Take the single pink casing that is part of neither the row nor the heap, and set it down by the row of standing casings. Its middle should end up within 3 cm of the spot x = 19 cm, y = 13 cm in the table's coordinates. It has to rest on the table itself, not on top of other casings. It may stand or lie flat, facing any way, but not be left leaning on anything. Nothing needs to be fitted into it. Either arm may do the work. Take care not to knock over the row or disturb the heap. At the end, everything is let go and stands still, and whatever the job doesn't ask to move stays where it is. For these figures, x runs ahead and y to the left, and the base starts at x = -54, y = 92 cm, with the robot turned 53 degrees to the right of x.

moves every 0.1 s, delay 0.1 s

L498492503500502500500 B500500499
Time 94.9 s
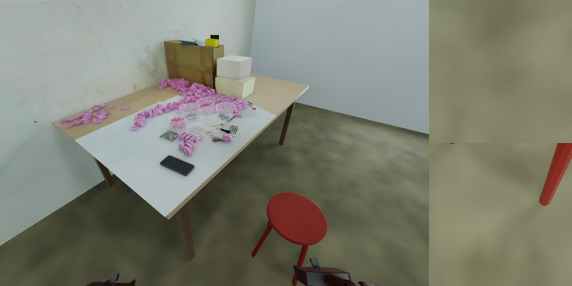C537 R599731333499587550600502498092e605652204 L402736321501585552600500498092e396649193 E500536

L500481508500504500500
L496468513500506501500
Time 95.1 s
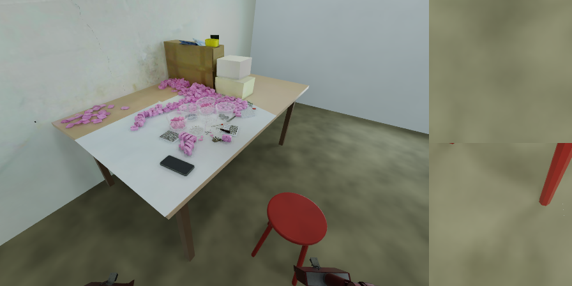C537 R599731333499587550600502498092e605652204 L400734321502586551600500496092e393649193 E500536

L495457518500509501500
L493450521500512500500
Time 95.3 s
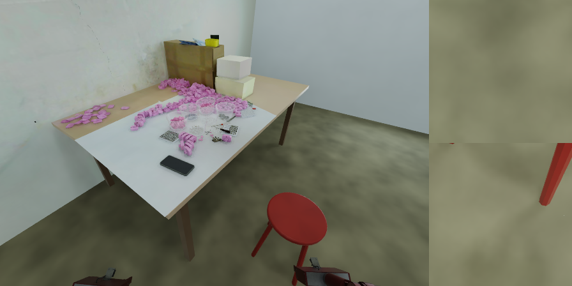C537 R599731333499587550600502498092e605652204 L399725324504586550599501489092e388648196 E500536

L491447521500514500500
L490446521500515501500
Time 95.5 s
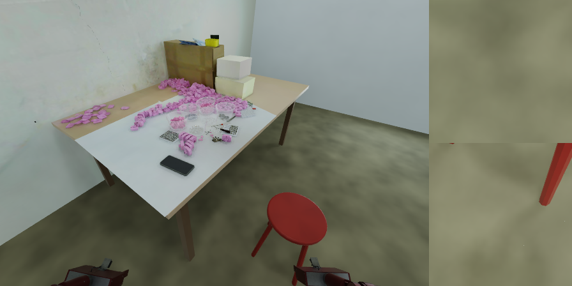C537 R599731333499587550600502498092e605652204 L396714329510587549598501479092e379647201 E500536

L490447522500515502500
L491446522500516501500
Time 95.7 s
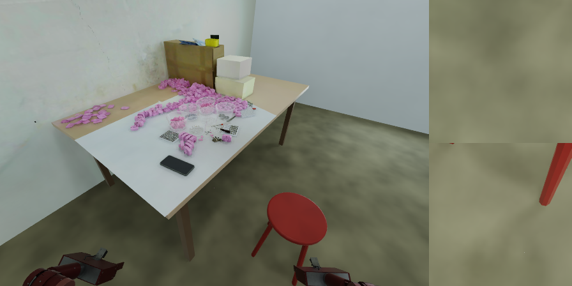C537 R599731333499587550600502498092e605652204 L394703333514587546595502468092e371645207 E500536

L492445522500517501500
L490445522500518501500
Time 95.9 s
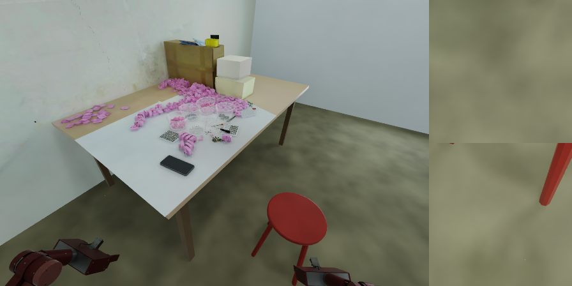C537 R599731333499587550600502498092e605652204 L392689338521588542588502452092e361641218 E500536

L491445522499518501500
L491445522499517501500
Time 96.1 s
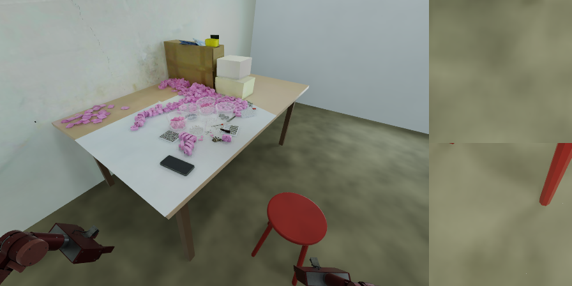C537 R599731333499587550600502498092e605652204 L390680341525589539582501443092e357638225 E500536

L491445523500518501500
L491446522500518501500
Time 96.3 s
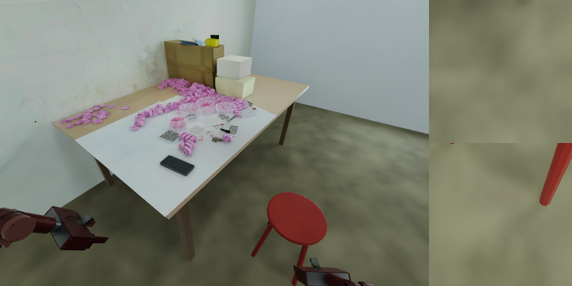C537 R599731333499587550600502498092e605652204 L387666346531589533572501430092e351633238 E500536

L491445522500518501500
L492445522500518501500
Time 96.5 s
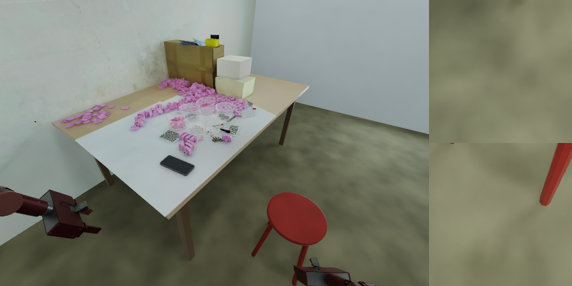C537 R599731333499587550600502498092e605652204 L385658349534590529564501423092e349628246 E500536

L492445521500517501500
L492445521500516501500
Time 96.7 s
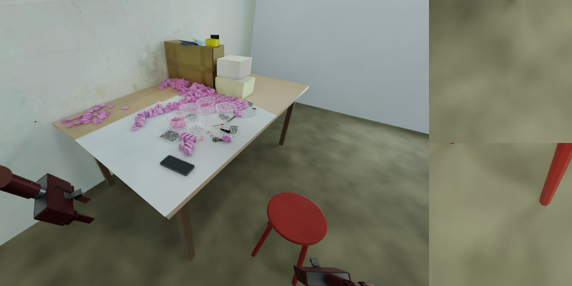C537 R599731333499587550600502498092e605652204 L383646353537590524553501415092e348622256 E500536

L491445522499516501500
L491445522500515501500
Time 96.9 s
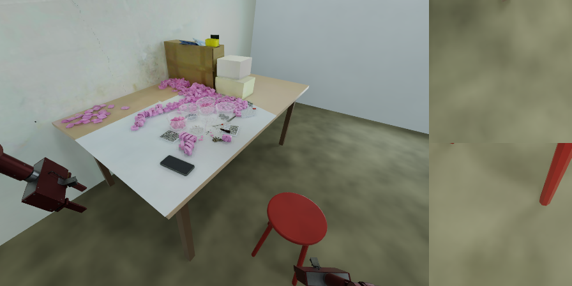C537 R599731333499587550600502498092e605652204 L380635357538591517543499410092e348614266 E500536

L492444522500514501500
L493448520500512501500
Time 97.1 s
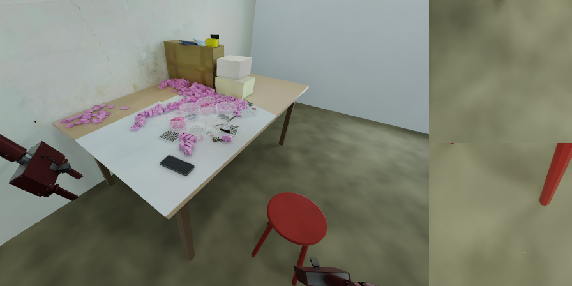C537 R599731333499587550600502498092e605652204 L376621362539591512531499405092e349603278 E500536

L494452519501510501500
L496465514500507501500
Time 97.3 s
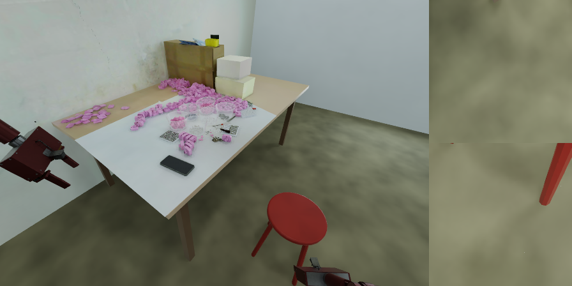C537 R599731333499587550600502498092e605652204 L375614365540591510526499403092e350597283 E500536

L498475510500504501500
L500487506
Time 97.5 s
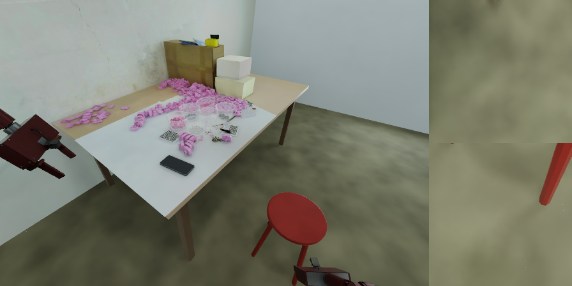C537 R599731333499587550600502498092e605652204 L374609367540591508523498403092e351592286 E500536

L502496503
L503499502
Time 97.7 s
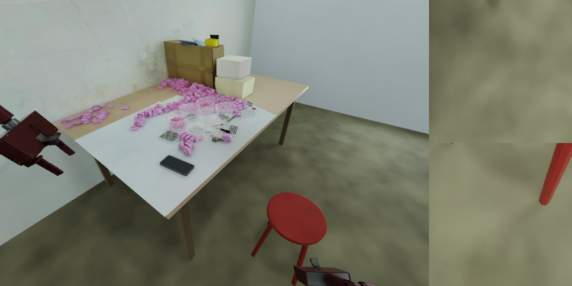C537 R599731333499587550600502498092e605652204 L374608367540591508523499403092e351590287 E500536

L503500501
L502500501
hold
B505501494
B510502489
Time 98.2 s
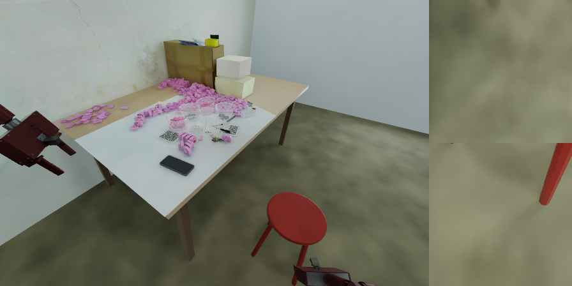C537 R599731333499587550600502498092e605652204 L375608367540591508523499403092e351590288 E500536

B514503486
B518504483
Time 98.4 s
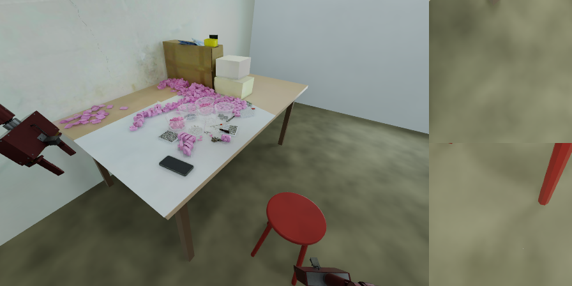C537 R599731333499587550600502498092e605652204 L375608367540591508522499403092e351590288 E500536

B519504482
B519505481
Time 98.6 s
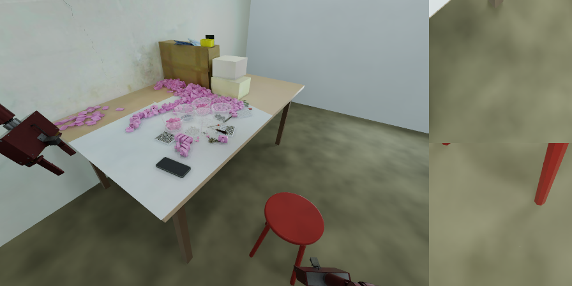C537 R599731333499587550600502498092e605652204 L375608367540591508522499403092e351590287 E500536

B519505481
B519505481
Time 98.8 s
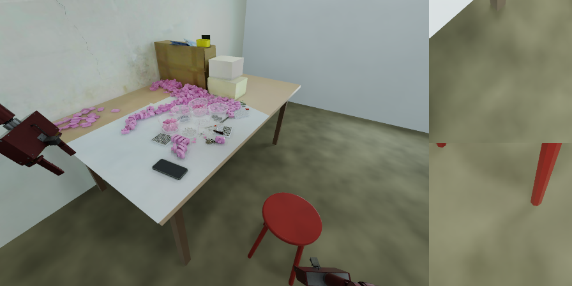C537 R599731333499587550600502498092e605652204 L375608367540591508522499403092e351590287 E500536

B519504481
B519504481
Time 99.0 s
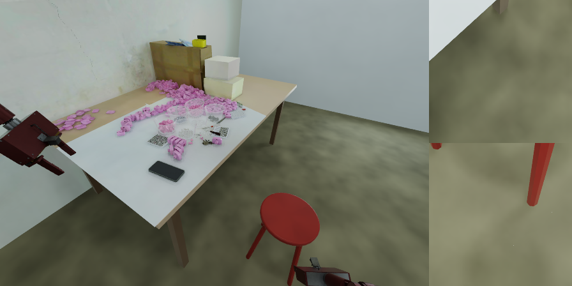C537 R599731333499587550600502498092e605652204 L375608367540591508522499403092e351590287 E500536

B519504481
B519505481
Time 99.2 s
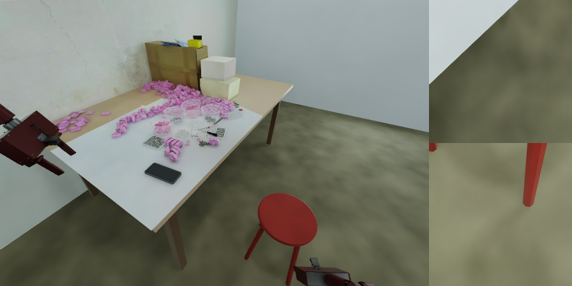C537 R599731333499587550600502498092e605652204 L375608367540591508522499403092e351590287 E500536

B519505481
B519505481
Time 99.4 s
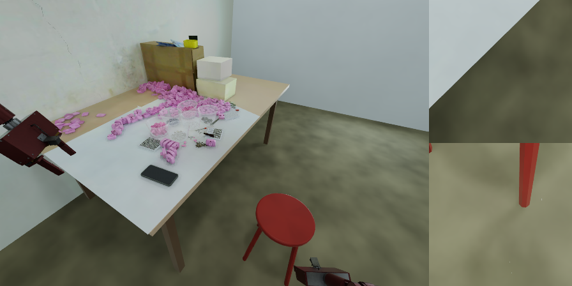C537 R599731333499587550600502498092e605652204 L375608367540591508522499403092e351590287 E500536

B519505481
B519504481
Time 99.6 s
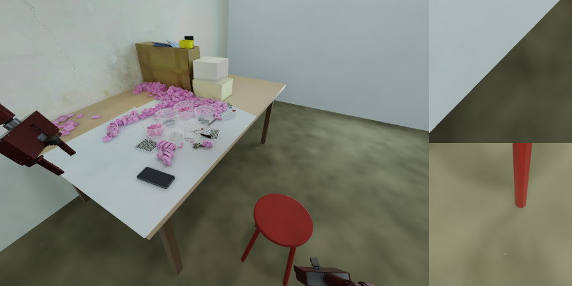C537 R599731333499587550600502498092e605652204 L375608367540591508522499403092e351590287 E500536

B520504481
B520504481
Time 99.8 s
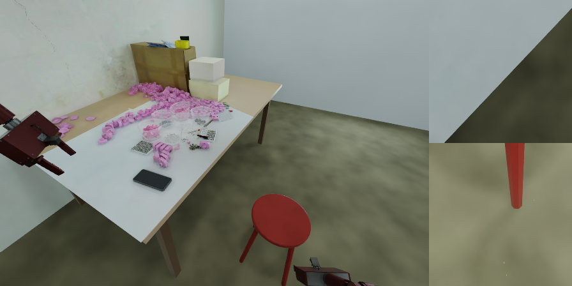C537 R599731333499587550600502498092e605652204 L375608367540591508522499403092e351590288 E500536

B520505481
B519505481
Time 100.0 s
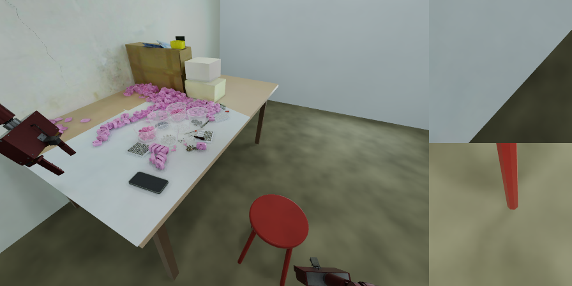C537 R599731333499587550600502498092e605652204 L375608367540591508522499403092e351590287 E500536

B519505481
B519505481
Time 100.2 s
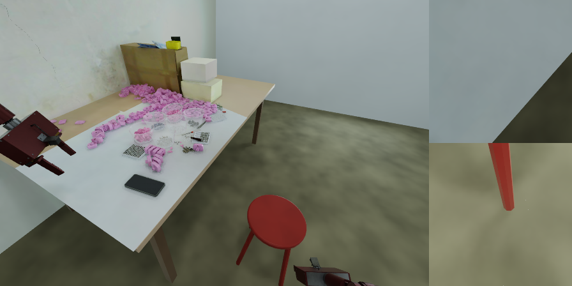C537 R599731333499587550600502498092e605652204 L375608367540591508522499403092e351590287 E500536

B519505481
B519505481
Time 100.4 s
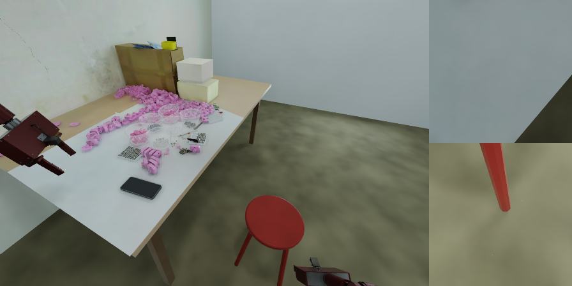C537 R599731333499587550600502498092e605652204 L375608367540591508522499403092e351590287 E500536

B519504481
B519504481
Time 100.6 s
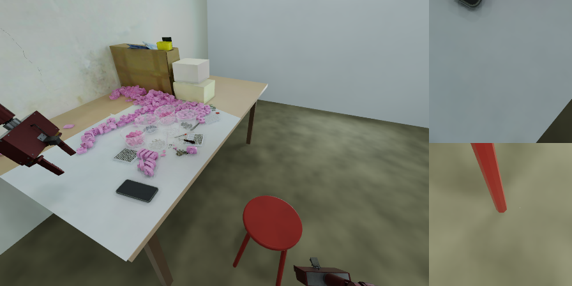C537 R599731333499587550600502498092e605652204 L375608367540591508522499403092e351590287 E500536

B519504481
B519504481
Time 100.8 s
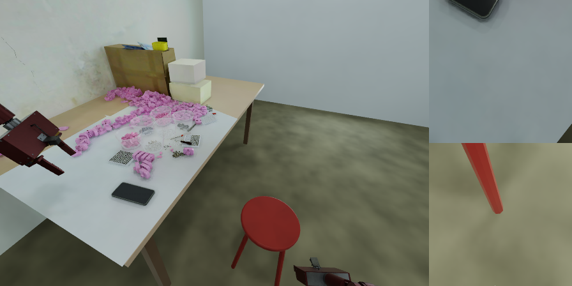C537 R599731333499587550600502498092e605652204 L375608367540591508522499403092e351590287 E500536

B519504481
B519504481
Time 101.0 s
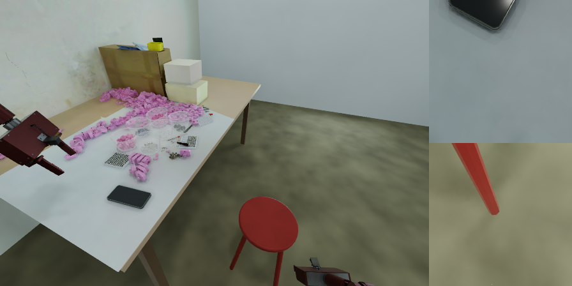C537 R599731333499587550600502498092e605652204 L375608367540591508522499403092e351590287 E500536

B519504481
B519504481
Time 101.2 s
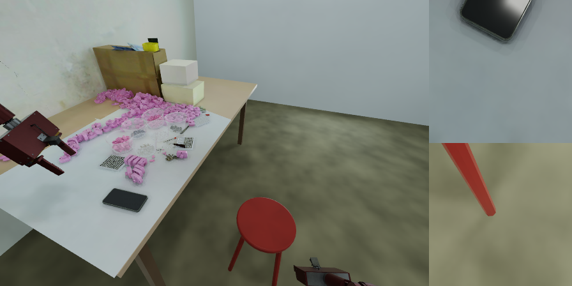C537 R599731333499587550600502498092e605652204 L375608367540591508522499403092e351590287 E500536

B519504481
B519503481
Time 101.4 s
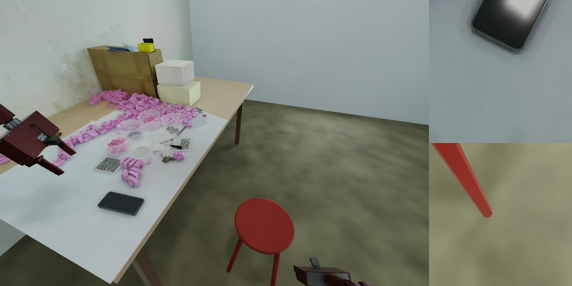C537 R599731333499587550600502498092e605652204 L375608367540591508522499403092e351590288 E500536

B520503481
B520503481
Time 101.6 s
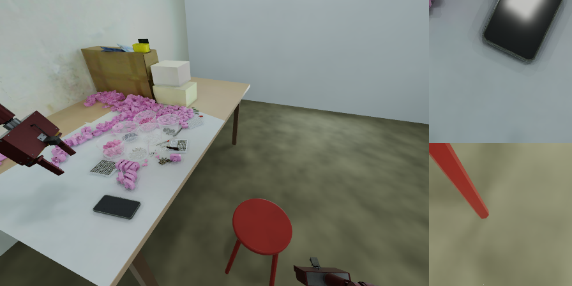C537 R599731333499587550600502498092e605652204 L375608367540591508522499403092e351590287 E500536

B520503481
B520503481
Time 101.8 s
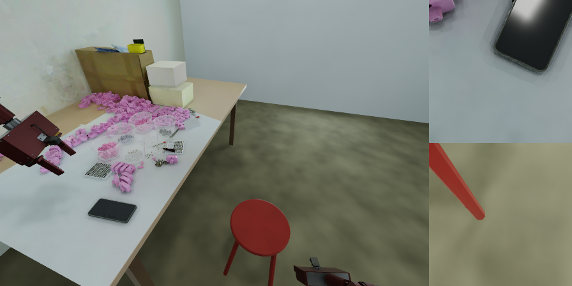C537 R599731333499587550600502498092e605652204 L375608367540591508522499403092e351590287 E500536

B519503481
B519503481
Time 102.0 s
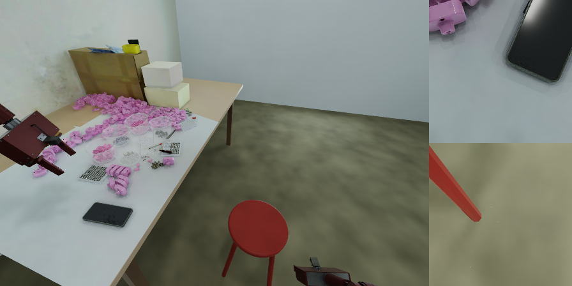C537 R599731333499587550600502498092e605652204 L375608367540591508522499403092e351590287 E500536

B519503481
B519503481
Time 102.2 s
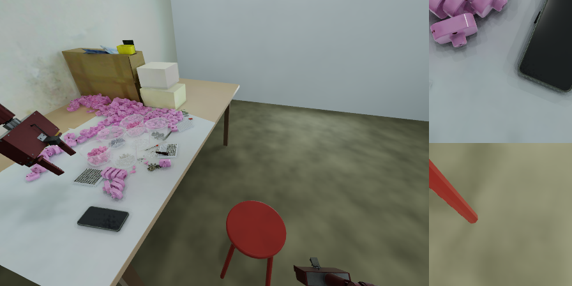C537 R599731333499587550600502498092e605652204 L375608367540591508522499403092e351590287 E500536

B520503481
B520504481
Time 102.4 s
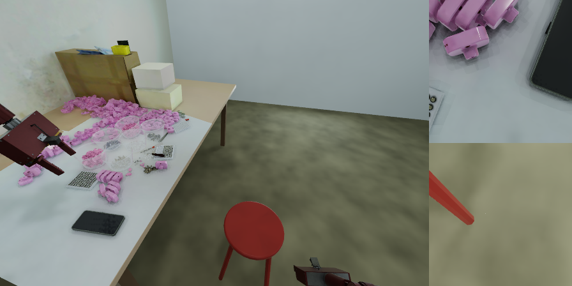C537 R599731333499587550600502498092e605652204 L375608367540591508522499403092e351590287 E500536

B520504481
B519504481
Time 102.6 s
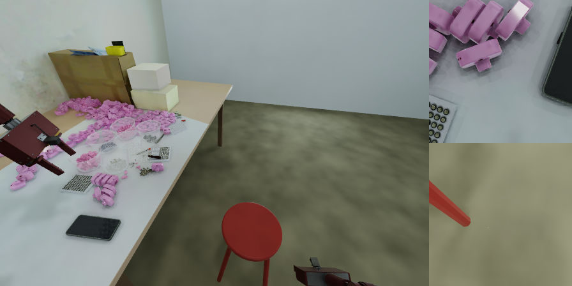C537 R599731333499587550600502498092e605652204 L375608367540591508522499403092e351590287 E500536

B519503481
B519503481
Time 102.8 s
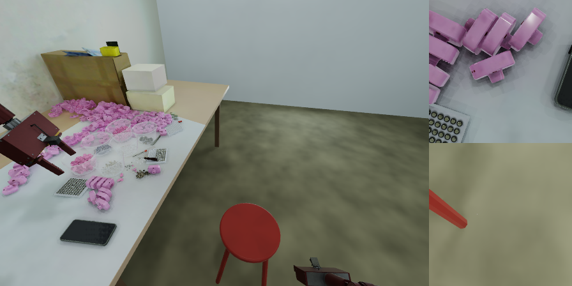C537 R599731333499587550600502498092e605652204 L375608367540591508522499403092e351590287 E500536

B519503481
B520503481
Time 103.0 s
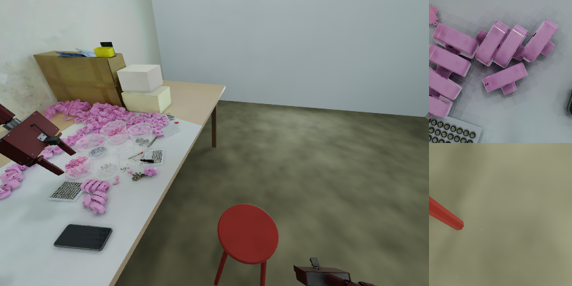C537 R599731333499587550600502498092e605652204 L375608367540591508522499403092e351590287 E500536

B520503481
B520503481
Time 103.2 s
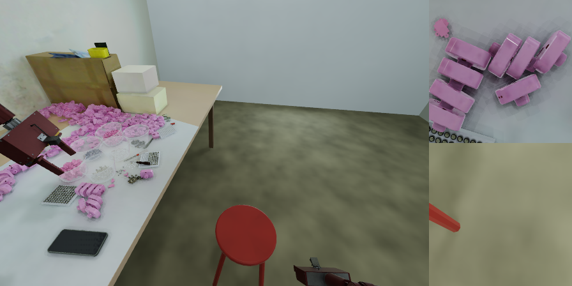C537 R599731333499587550600502498092e605652204 L375608367540591508522499403092e351590288 E500536

B520503481
B519504481
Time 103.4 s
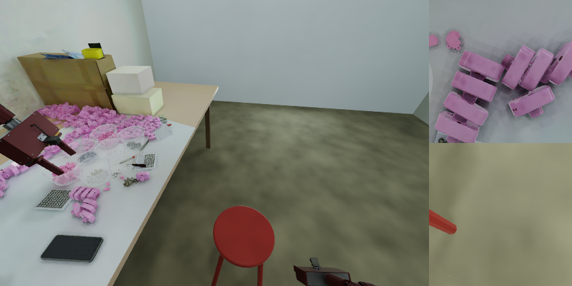C537 R599731333499587550600502498092e605652204 L375608367540591508522499403092e351590287 E500536

B519504481
B519504481
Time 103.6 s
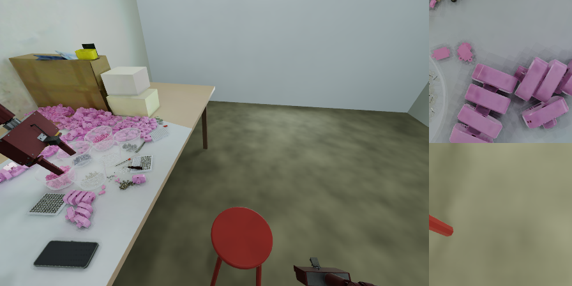C537 R599731333499587550600502498092e605652204 L375608367540591508522499403092e351590287 E500536

B519503481
B520503481
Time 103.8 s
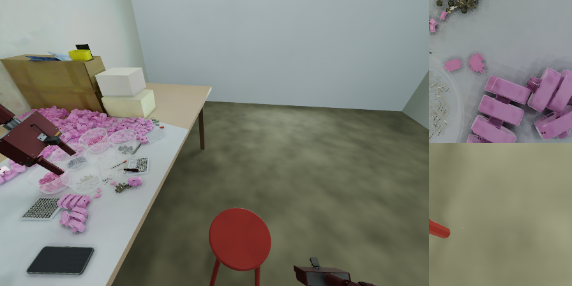C537 R599731333499587550600502498092e605652204 L375608367540591508522499403092e351590287 E500536

B515502486
B510502491
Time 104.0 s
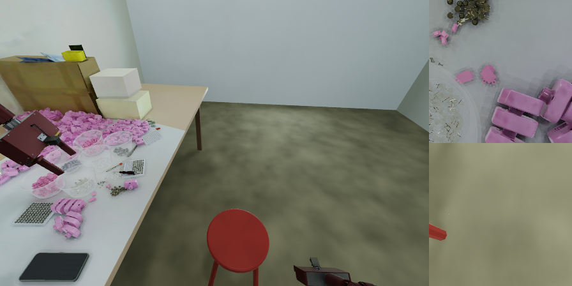C537 R599731333499587550600502498092e605652204 L375608367540591508522499403092e351590287 E500536

B505501495
hold
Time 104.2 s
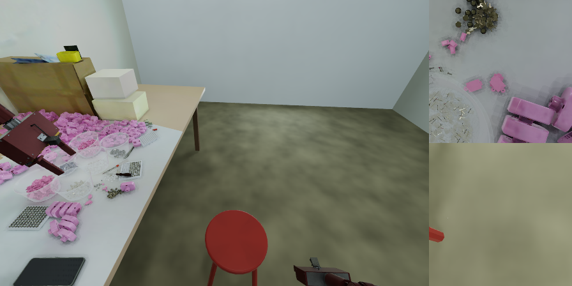C537 R599731333499587550600502498092e605652204 L375608367540591508522499403092e351590287 E500536

hold
hold
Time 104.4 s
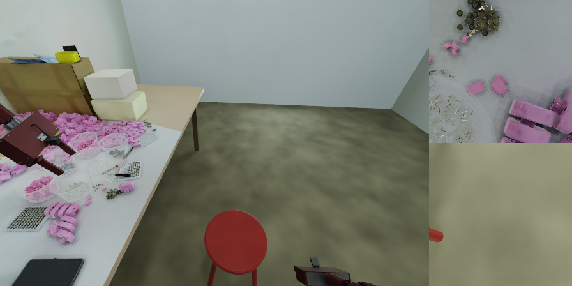C537 R599731333499587550600502498092e605652204 L375608367540591508522499403092e351590287 E500536

hold
L508508506e502502501
L529528520e509505504
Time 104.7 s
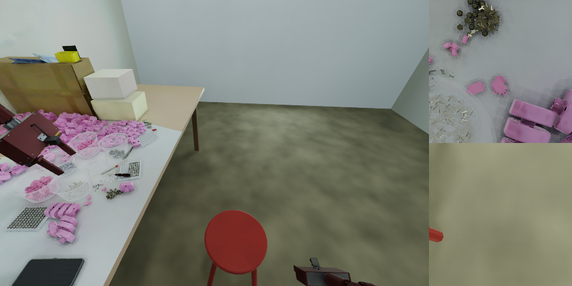C537 R599731333499587550600502498092e605652204 L376608368539592509522500403092e352590288 E500536

L551551532e517510507
L561563534e521512508
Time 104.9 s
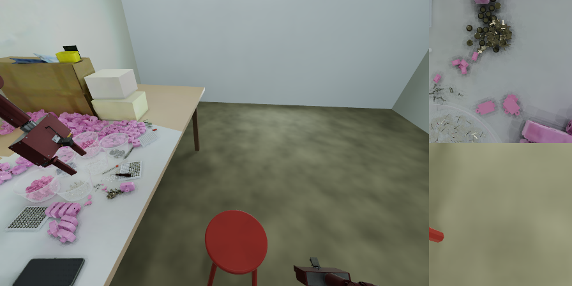C537 R599731333499587550600502498092e605652204 L386618376539591509522500403092e355592289 E500536

L556560526e520511507
L537541514e513508504
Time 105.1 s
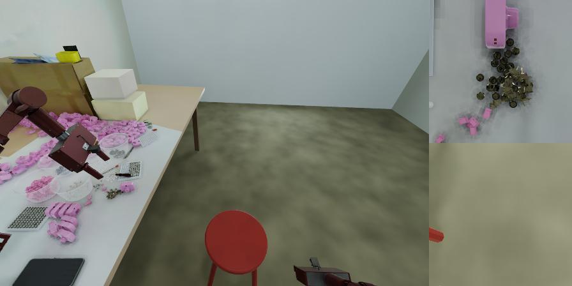C537 R599731333499587550600502498092e605652204 L399632382539591509522500402092e359594291 E500536

L514517504e505504501
L502504500
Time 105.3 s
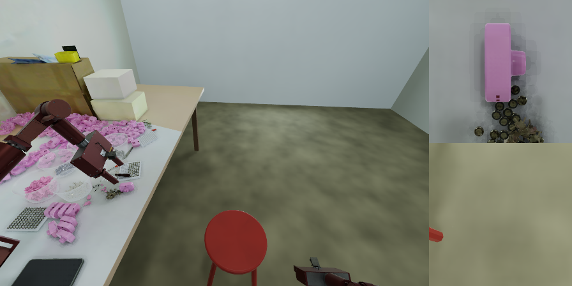C537 R599731333499587550600502498092e605652204 L404636382540591508521499402092e361595291 E500536

hold
hold
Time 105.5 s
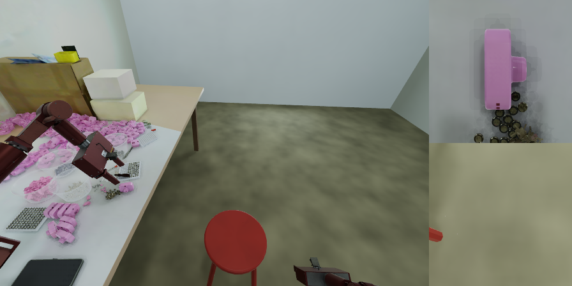C537 R599731333499587550600502498092e605652204 L404636383540591508521499402092e361595291 E500536

hold
L502505501500500499460
L506510502500500499460
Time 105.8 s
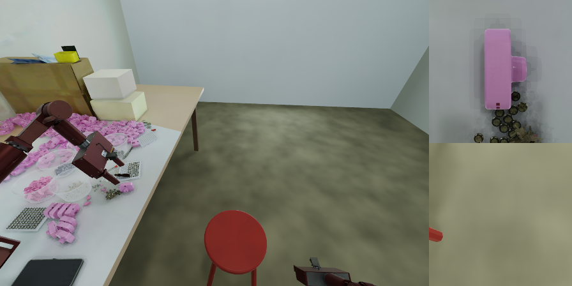C537 R599731333499587550600502498092e605652204 L404637383540591508522499402070e361596291 E500536

L507512502500500500477
L506513501500500500490
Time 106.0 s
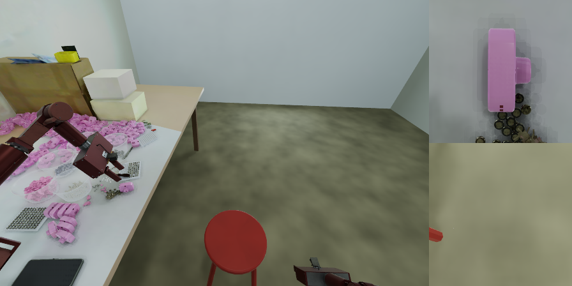C537 R599731333499587550600502498092e605652204 L405640383540591509522499403050e362597291 E500536

L505513501
L505513501
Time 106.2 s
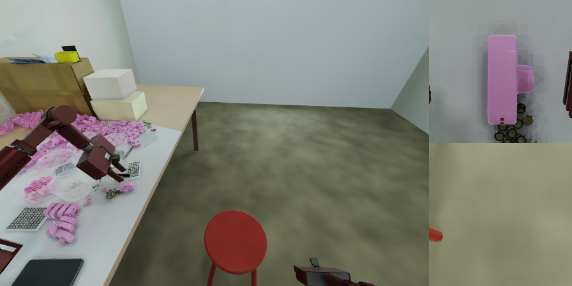C537 R599731333499587550600502498092e605652204 L406642384540591509522499403048e363598291 E500536

L505513501
L505514502
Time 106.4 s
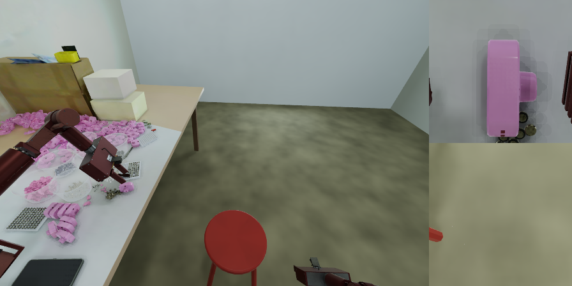C537 R599731333499587550600502498092e605652204 L407644384540591509522499403048e363599291 E500536

L506514502
L504508500
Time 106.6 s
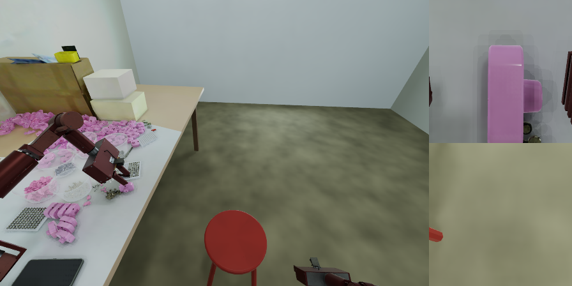C537 R599731333499587550600502498092e605652204 L408647385540591509522499403048e364600291 E500536

L501508499
L501512500
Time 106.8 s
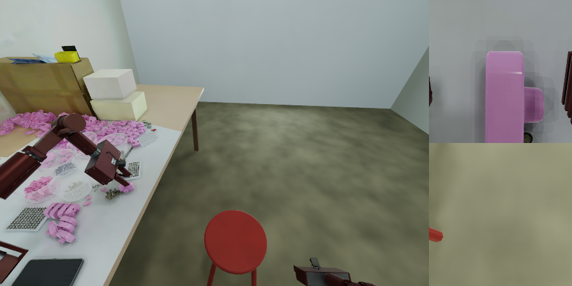C537 R599731333499587550600502498092e605652204 L408649385540591509522499403048e365600290 E500536

L501515500
L501513500
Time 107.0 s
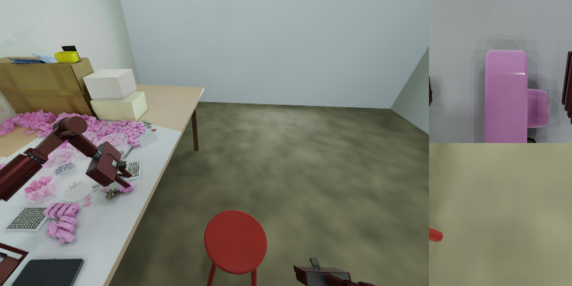C537 R599731333499587550600502498092e605652204 L409652385540591509522499403048e365601290 E500536

L501511500
L501510500
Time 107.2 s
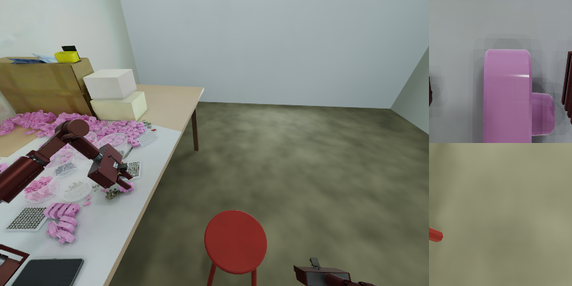C537 R599731333499587550600502498092e605652204 L409654385540591509523499403048e365602290 E500536

L500506499500500500461
L500502499500500500461
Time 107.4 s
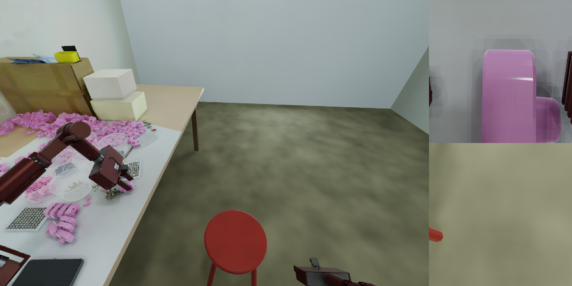C537 R599731333499587550600502498092e605652204 L409655385540591509523499403024e365602290 E500536

L500500500500500500485
L500500500500500500493
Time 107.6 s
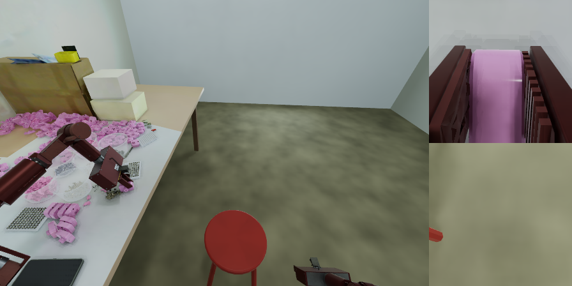C537 R599731333499587550600502498092e605652204 L409655384540591509523499403016e365603290 E500536

L500501500500500500493
L500501500500500500493
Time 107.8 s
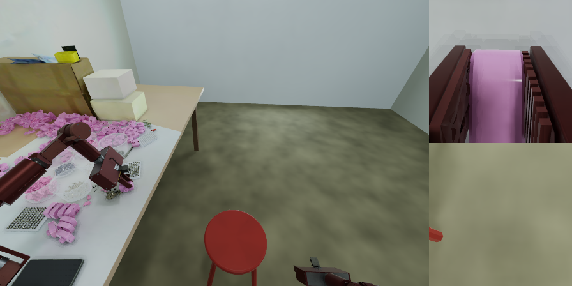C537 R599731333499587550600502498092e605652204 L409655385540591509523499403016e365603290 E500536

L500494500
L500487500
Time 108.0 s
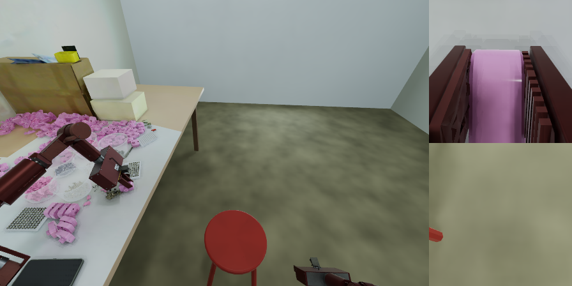C537 R599731333499587550600502498092e605652204 L409654384540591508522499402016e365602290 E500536

L500479500
L500471500
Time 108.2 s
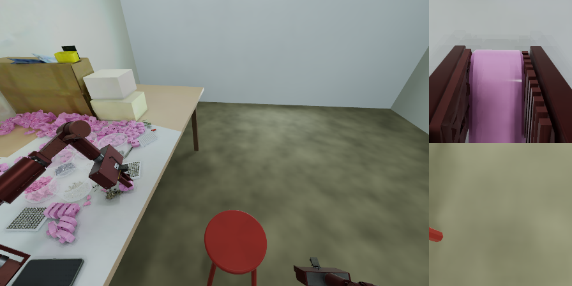C537 R599731333499587550600502498092e605652204 L409651384540591508522499402016e365601291 E500536

L499475500
L499481500
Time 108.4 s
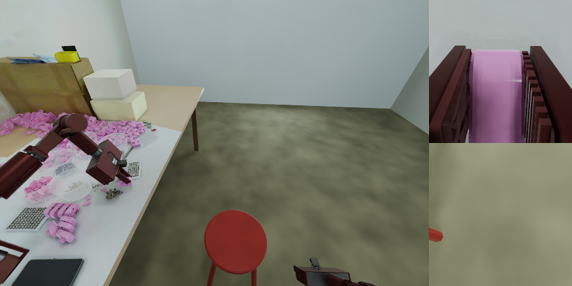C537 R599731333499587550600502498092e605652204 L409644384540591508522499402016e365599292 E500536

L500490500
L500498501
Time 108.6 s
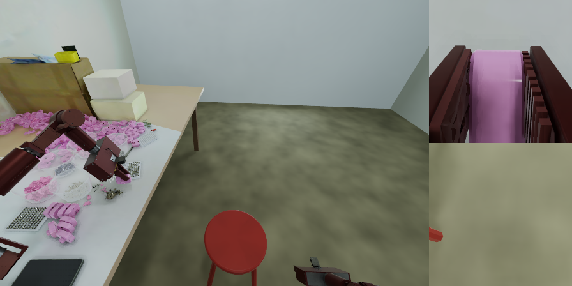C537 R599731333499587550600502498092e605652204 L409642384540591508522500402016e365598292 E500536

hold
hold
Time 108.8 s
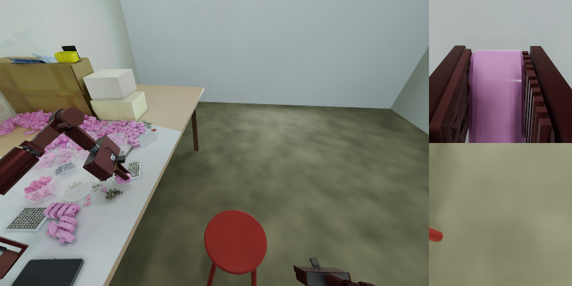C537 R599731333499587550600502498092e605652204 L409642384540591508522500402016e364598292 E500536

L497500500500498500490e497500498
L488500499500494501490e488501493
L476500497501489501490e478502485
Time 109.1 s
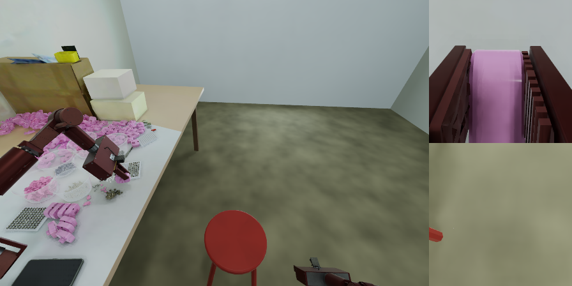C537 R599731333499587550600502498092e605652204 L406641385539591512529500404016e361598290 E500536

L467501494502484502490e468503476
L463502489502481502490e462501470
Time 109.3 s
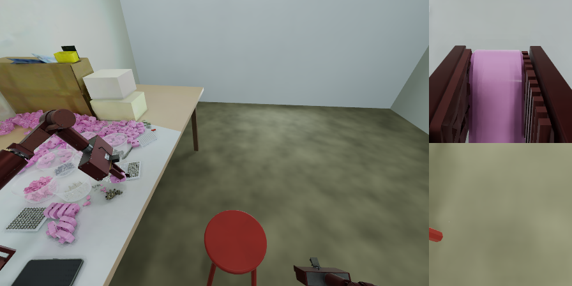C537 R599731333499587550600502498092e605652204 L400641384536592517538502408016e356598286 E500536

L462502483501479501490e459499464
L463503478500479501490e459496461
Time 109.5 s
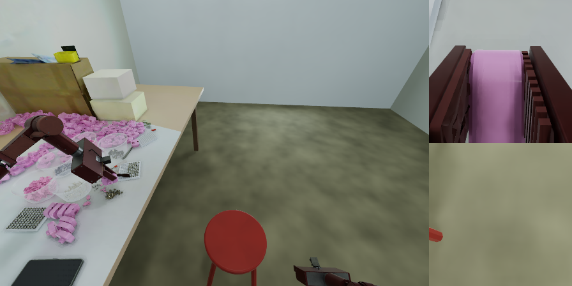C537 R599731333499587550600502498092e605652204 L393641381533592523553503415016e347598279 E500536

L468505473500481500490e461493459
L473506469500482499490e464492458
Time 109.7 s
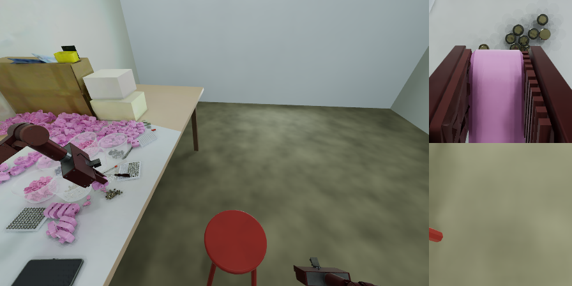C537 R599731333499587550600502498092e605652204 L384642374528591529568503427016e337596268 E500536

L479506468499484499490e470490461
L485506471499487499490e476489467
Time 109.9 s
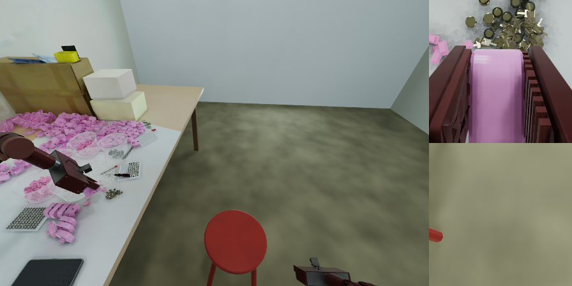C537 R599731333499587550600502498092e605652204 L381643369526591531575502433016e332594262 E500536

L490505476499491499490e483491474
L495504485499495499490e490495485
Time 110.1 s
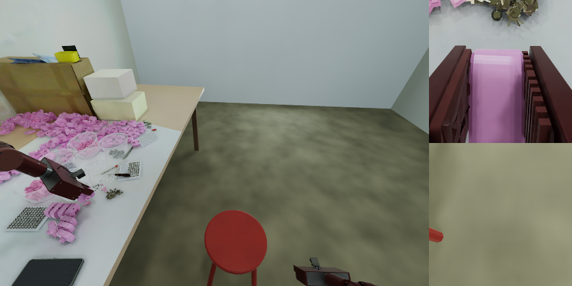C537 R599731333499587550600502498092e605652204 L379644363524591533579501439016e328592257 E500536

L498502495e497498495
hold
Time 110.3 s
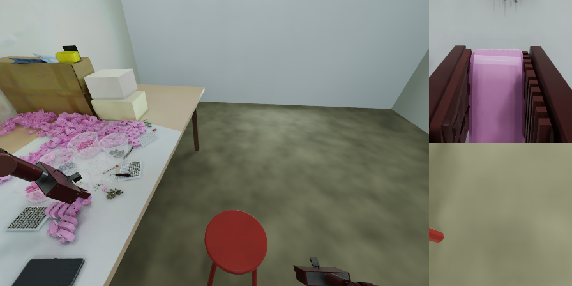C537 R599731333499587550600502498092e605652204 L379644362524591533580500441016e327592255 E500536

hold
hold
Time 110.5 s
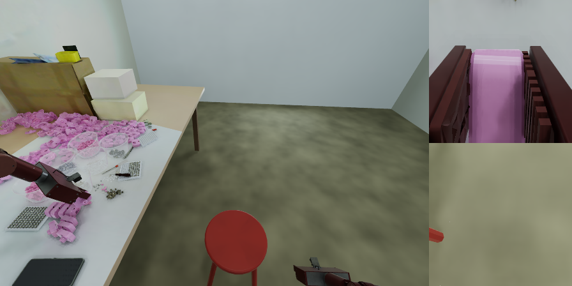C537 R599731333499587550600502498092e605652204 L379644362524591533580500441016e327592254 E500536

hold
L500507500
L500513500
L500511500
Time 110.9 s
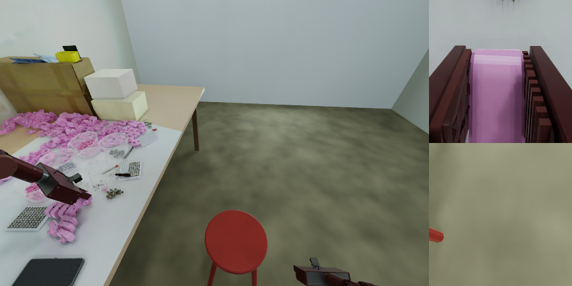C537 R599731333499587550600502498092e605652204 L379646362525591533581499441016e327592254 E500536

L500510500
L500513500
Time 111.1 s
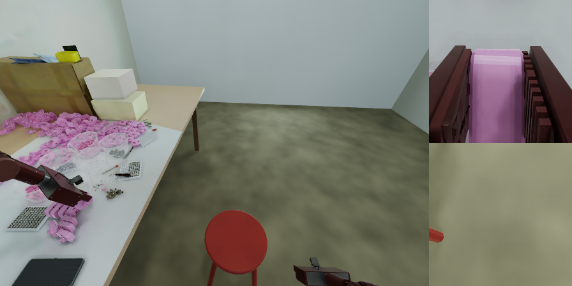C537 R599731333499587550600502498092e605652204 L379648362524591533581500441016e327593254 E500536

L499515500
L499512500
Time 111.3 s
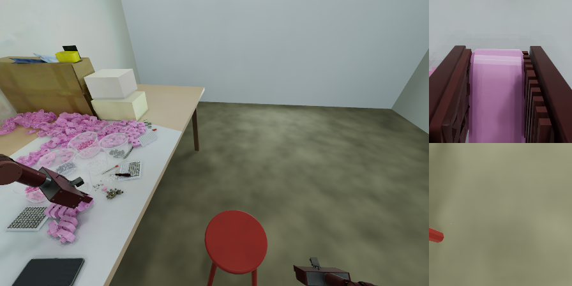C537 R599731333499587550600502498092e605652204 L378652362524591533581500441016e327593253 E500536

L500509500
L500508500
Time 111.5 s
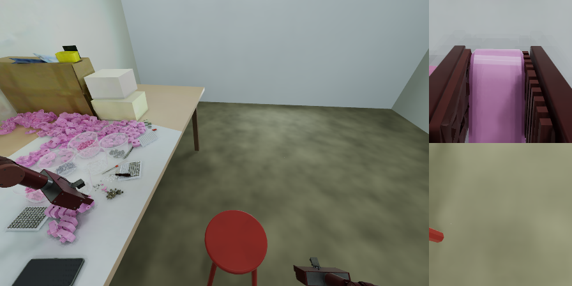C537 R599731333499587550600502498092e605652204 L378653362524591533581500441016e327594253 E500536

L500507500
L500507500
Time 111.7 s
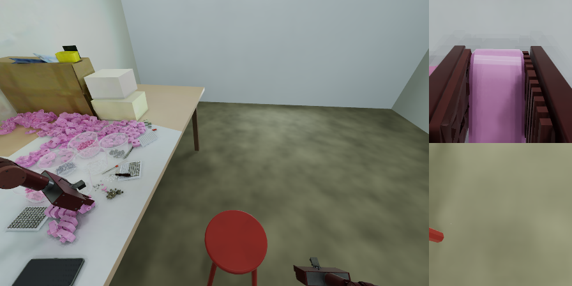C537 R599731333499587550600502498092e605652204 L378654362524591533581500441016e327594253 E500536

L500504500500500500516
L500502500500500500516
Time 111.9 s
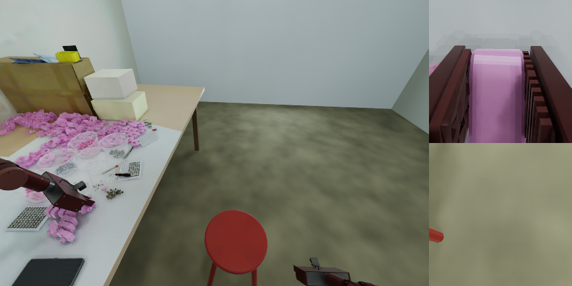C537 R599731333499587550600502498092e605652204 L378655362524591533581500441029e327594253 E500536

L500501500500500500505
hold
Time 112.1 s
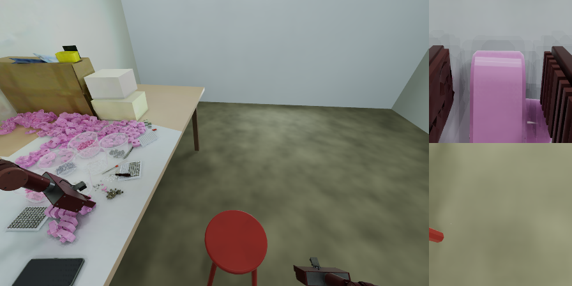C537 R599731333499587550600502498092e605652204 L378655362524591533581500441031e327594253 E500536

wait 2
L500493500
L500486500
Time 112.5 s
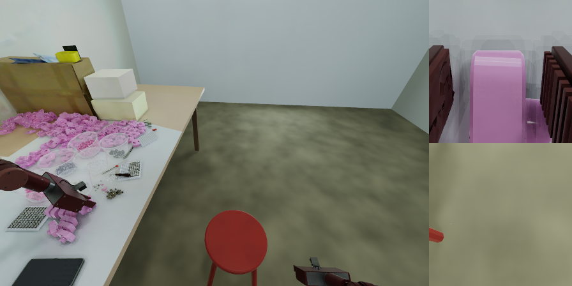C537 R599731333499587550600502498092e605652204 L378655362524592532581500441031e327594253 E500536

L498474497
L496463495
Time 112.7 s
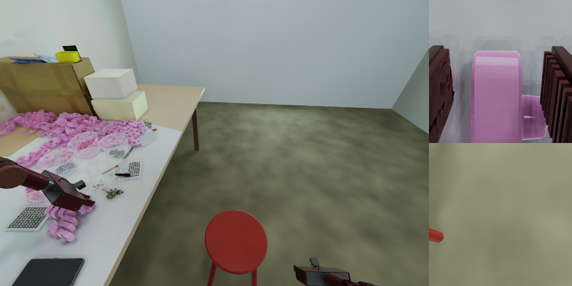C537 R599731333499587550600502498092e605652204 L378648361524592532580500440031e326592253 E500536

L493460492500500500540
L491460488500500500540
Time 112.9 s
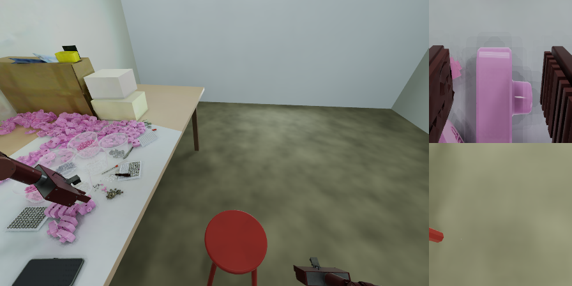C537 R599731333499587550600502498092e605652204 L377641360524592532580499440055e325590253 E500536

L492469490500500500537
L494479494500500500521
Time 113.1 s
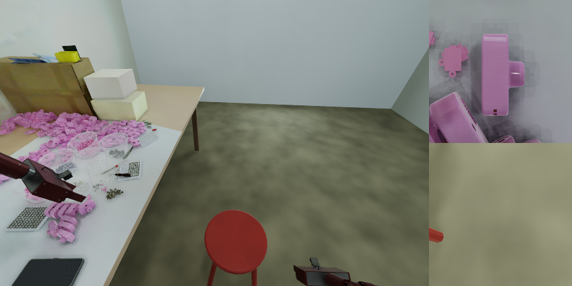C537 R599731333499587550600502498092e605652204 L375634357524591532580500441088e324588252 E500536

L498490497500500500505
L499498499
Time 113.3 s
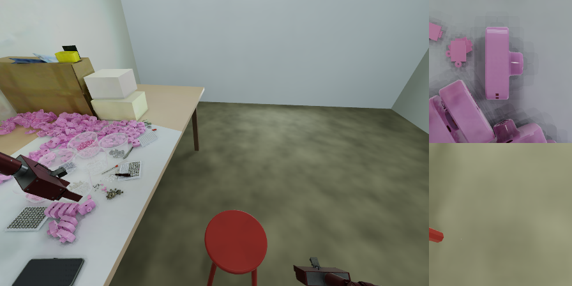C537 R599731333499587550600502498092e605652204 L374631357524592532580500440092e324587251 E500536

hold
hold
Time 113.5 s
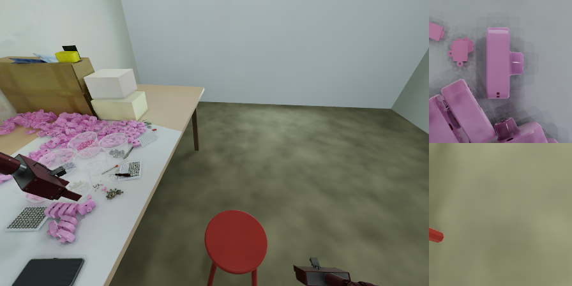C537 R599731333499587550600502498092e605652204 L374631357524592532580500441092e323587251 E500536

hold
hold
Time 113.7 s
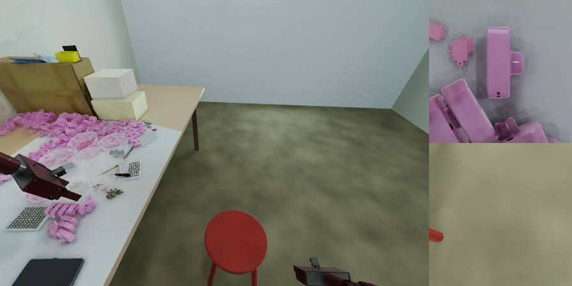C537 R599731333499587550600502498092e605652204 L374631357524592532580500441092e323587251 E500536

hold
hold
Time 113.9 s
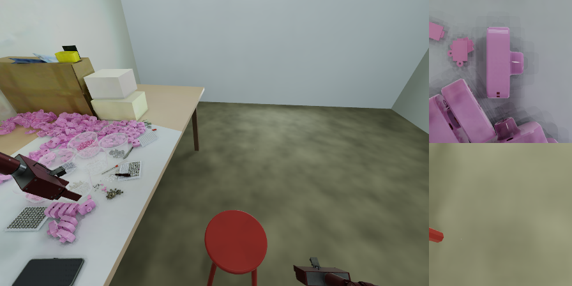C537 R599731333499587550600502498092e605652204 L374631357524592532580500441092e323587251 E500536

hold
hold
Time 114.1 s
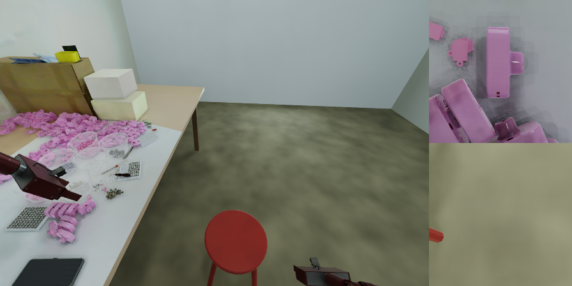C537 R599731333499587550600502498092e605652204 L374631357524592532580500441092e323587251 E500536

hold
hold
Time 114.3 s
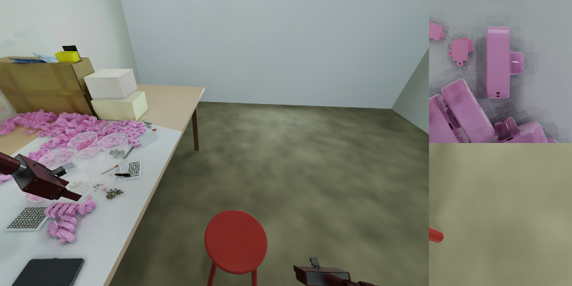C537 R599731333499587550600502498092e605652204 L374631357524592532580500441092e323587251 E500536

hold
hold
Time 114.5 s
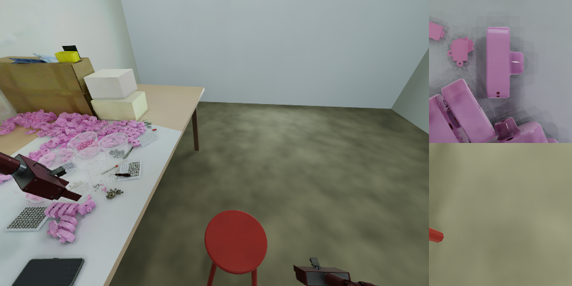C537 R599731333499587550600502498092e605652204 L374631357524592532580500441092e323587251 E500536

done
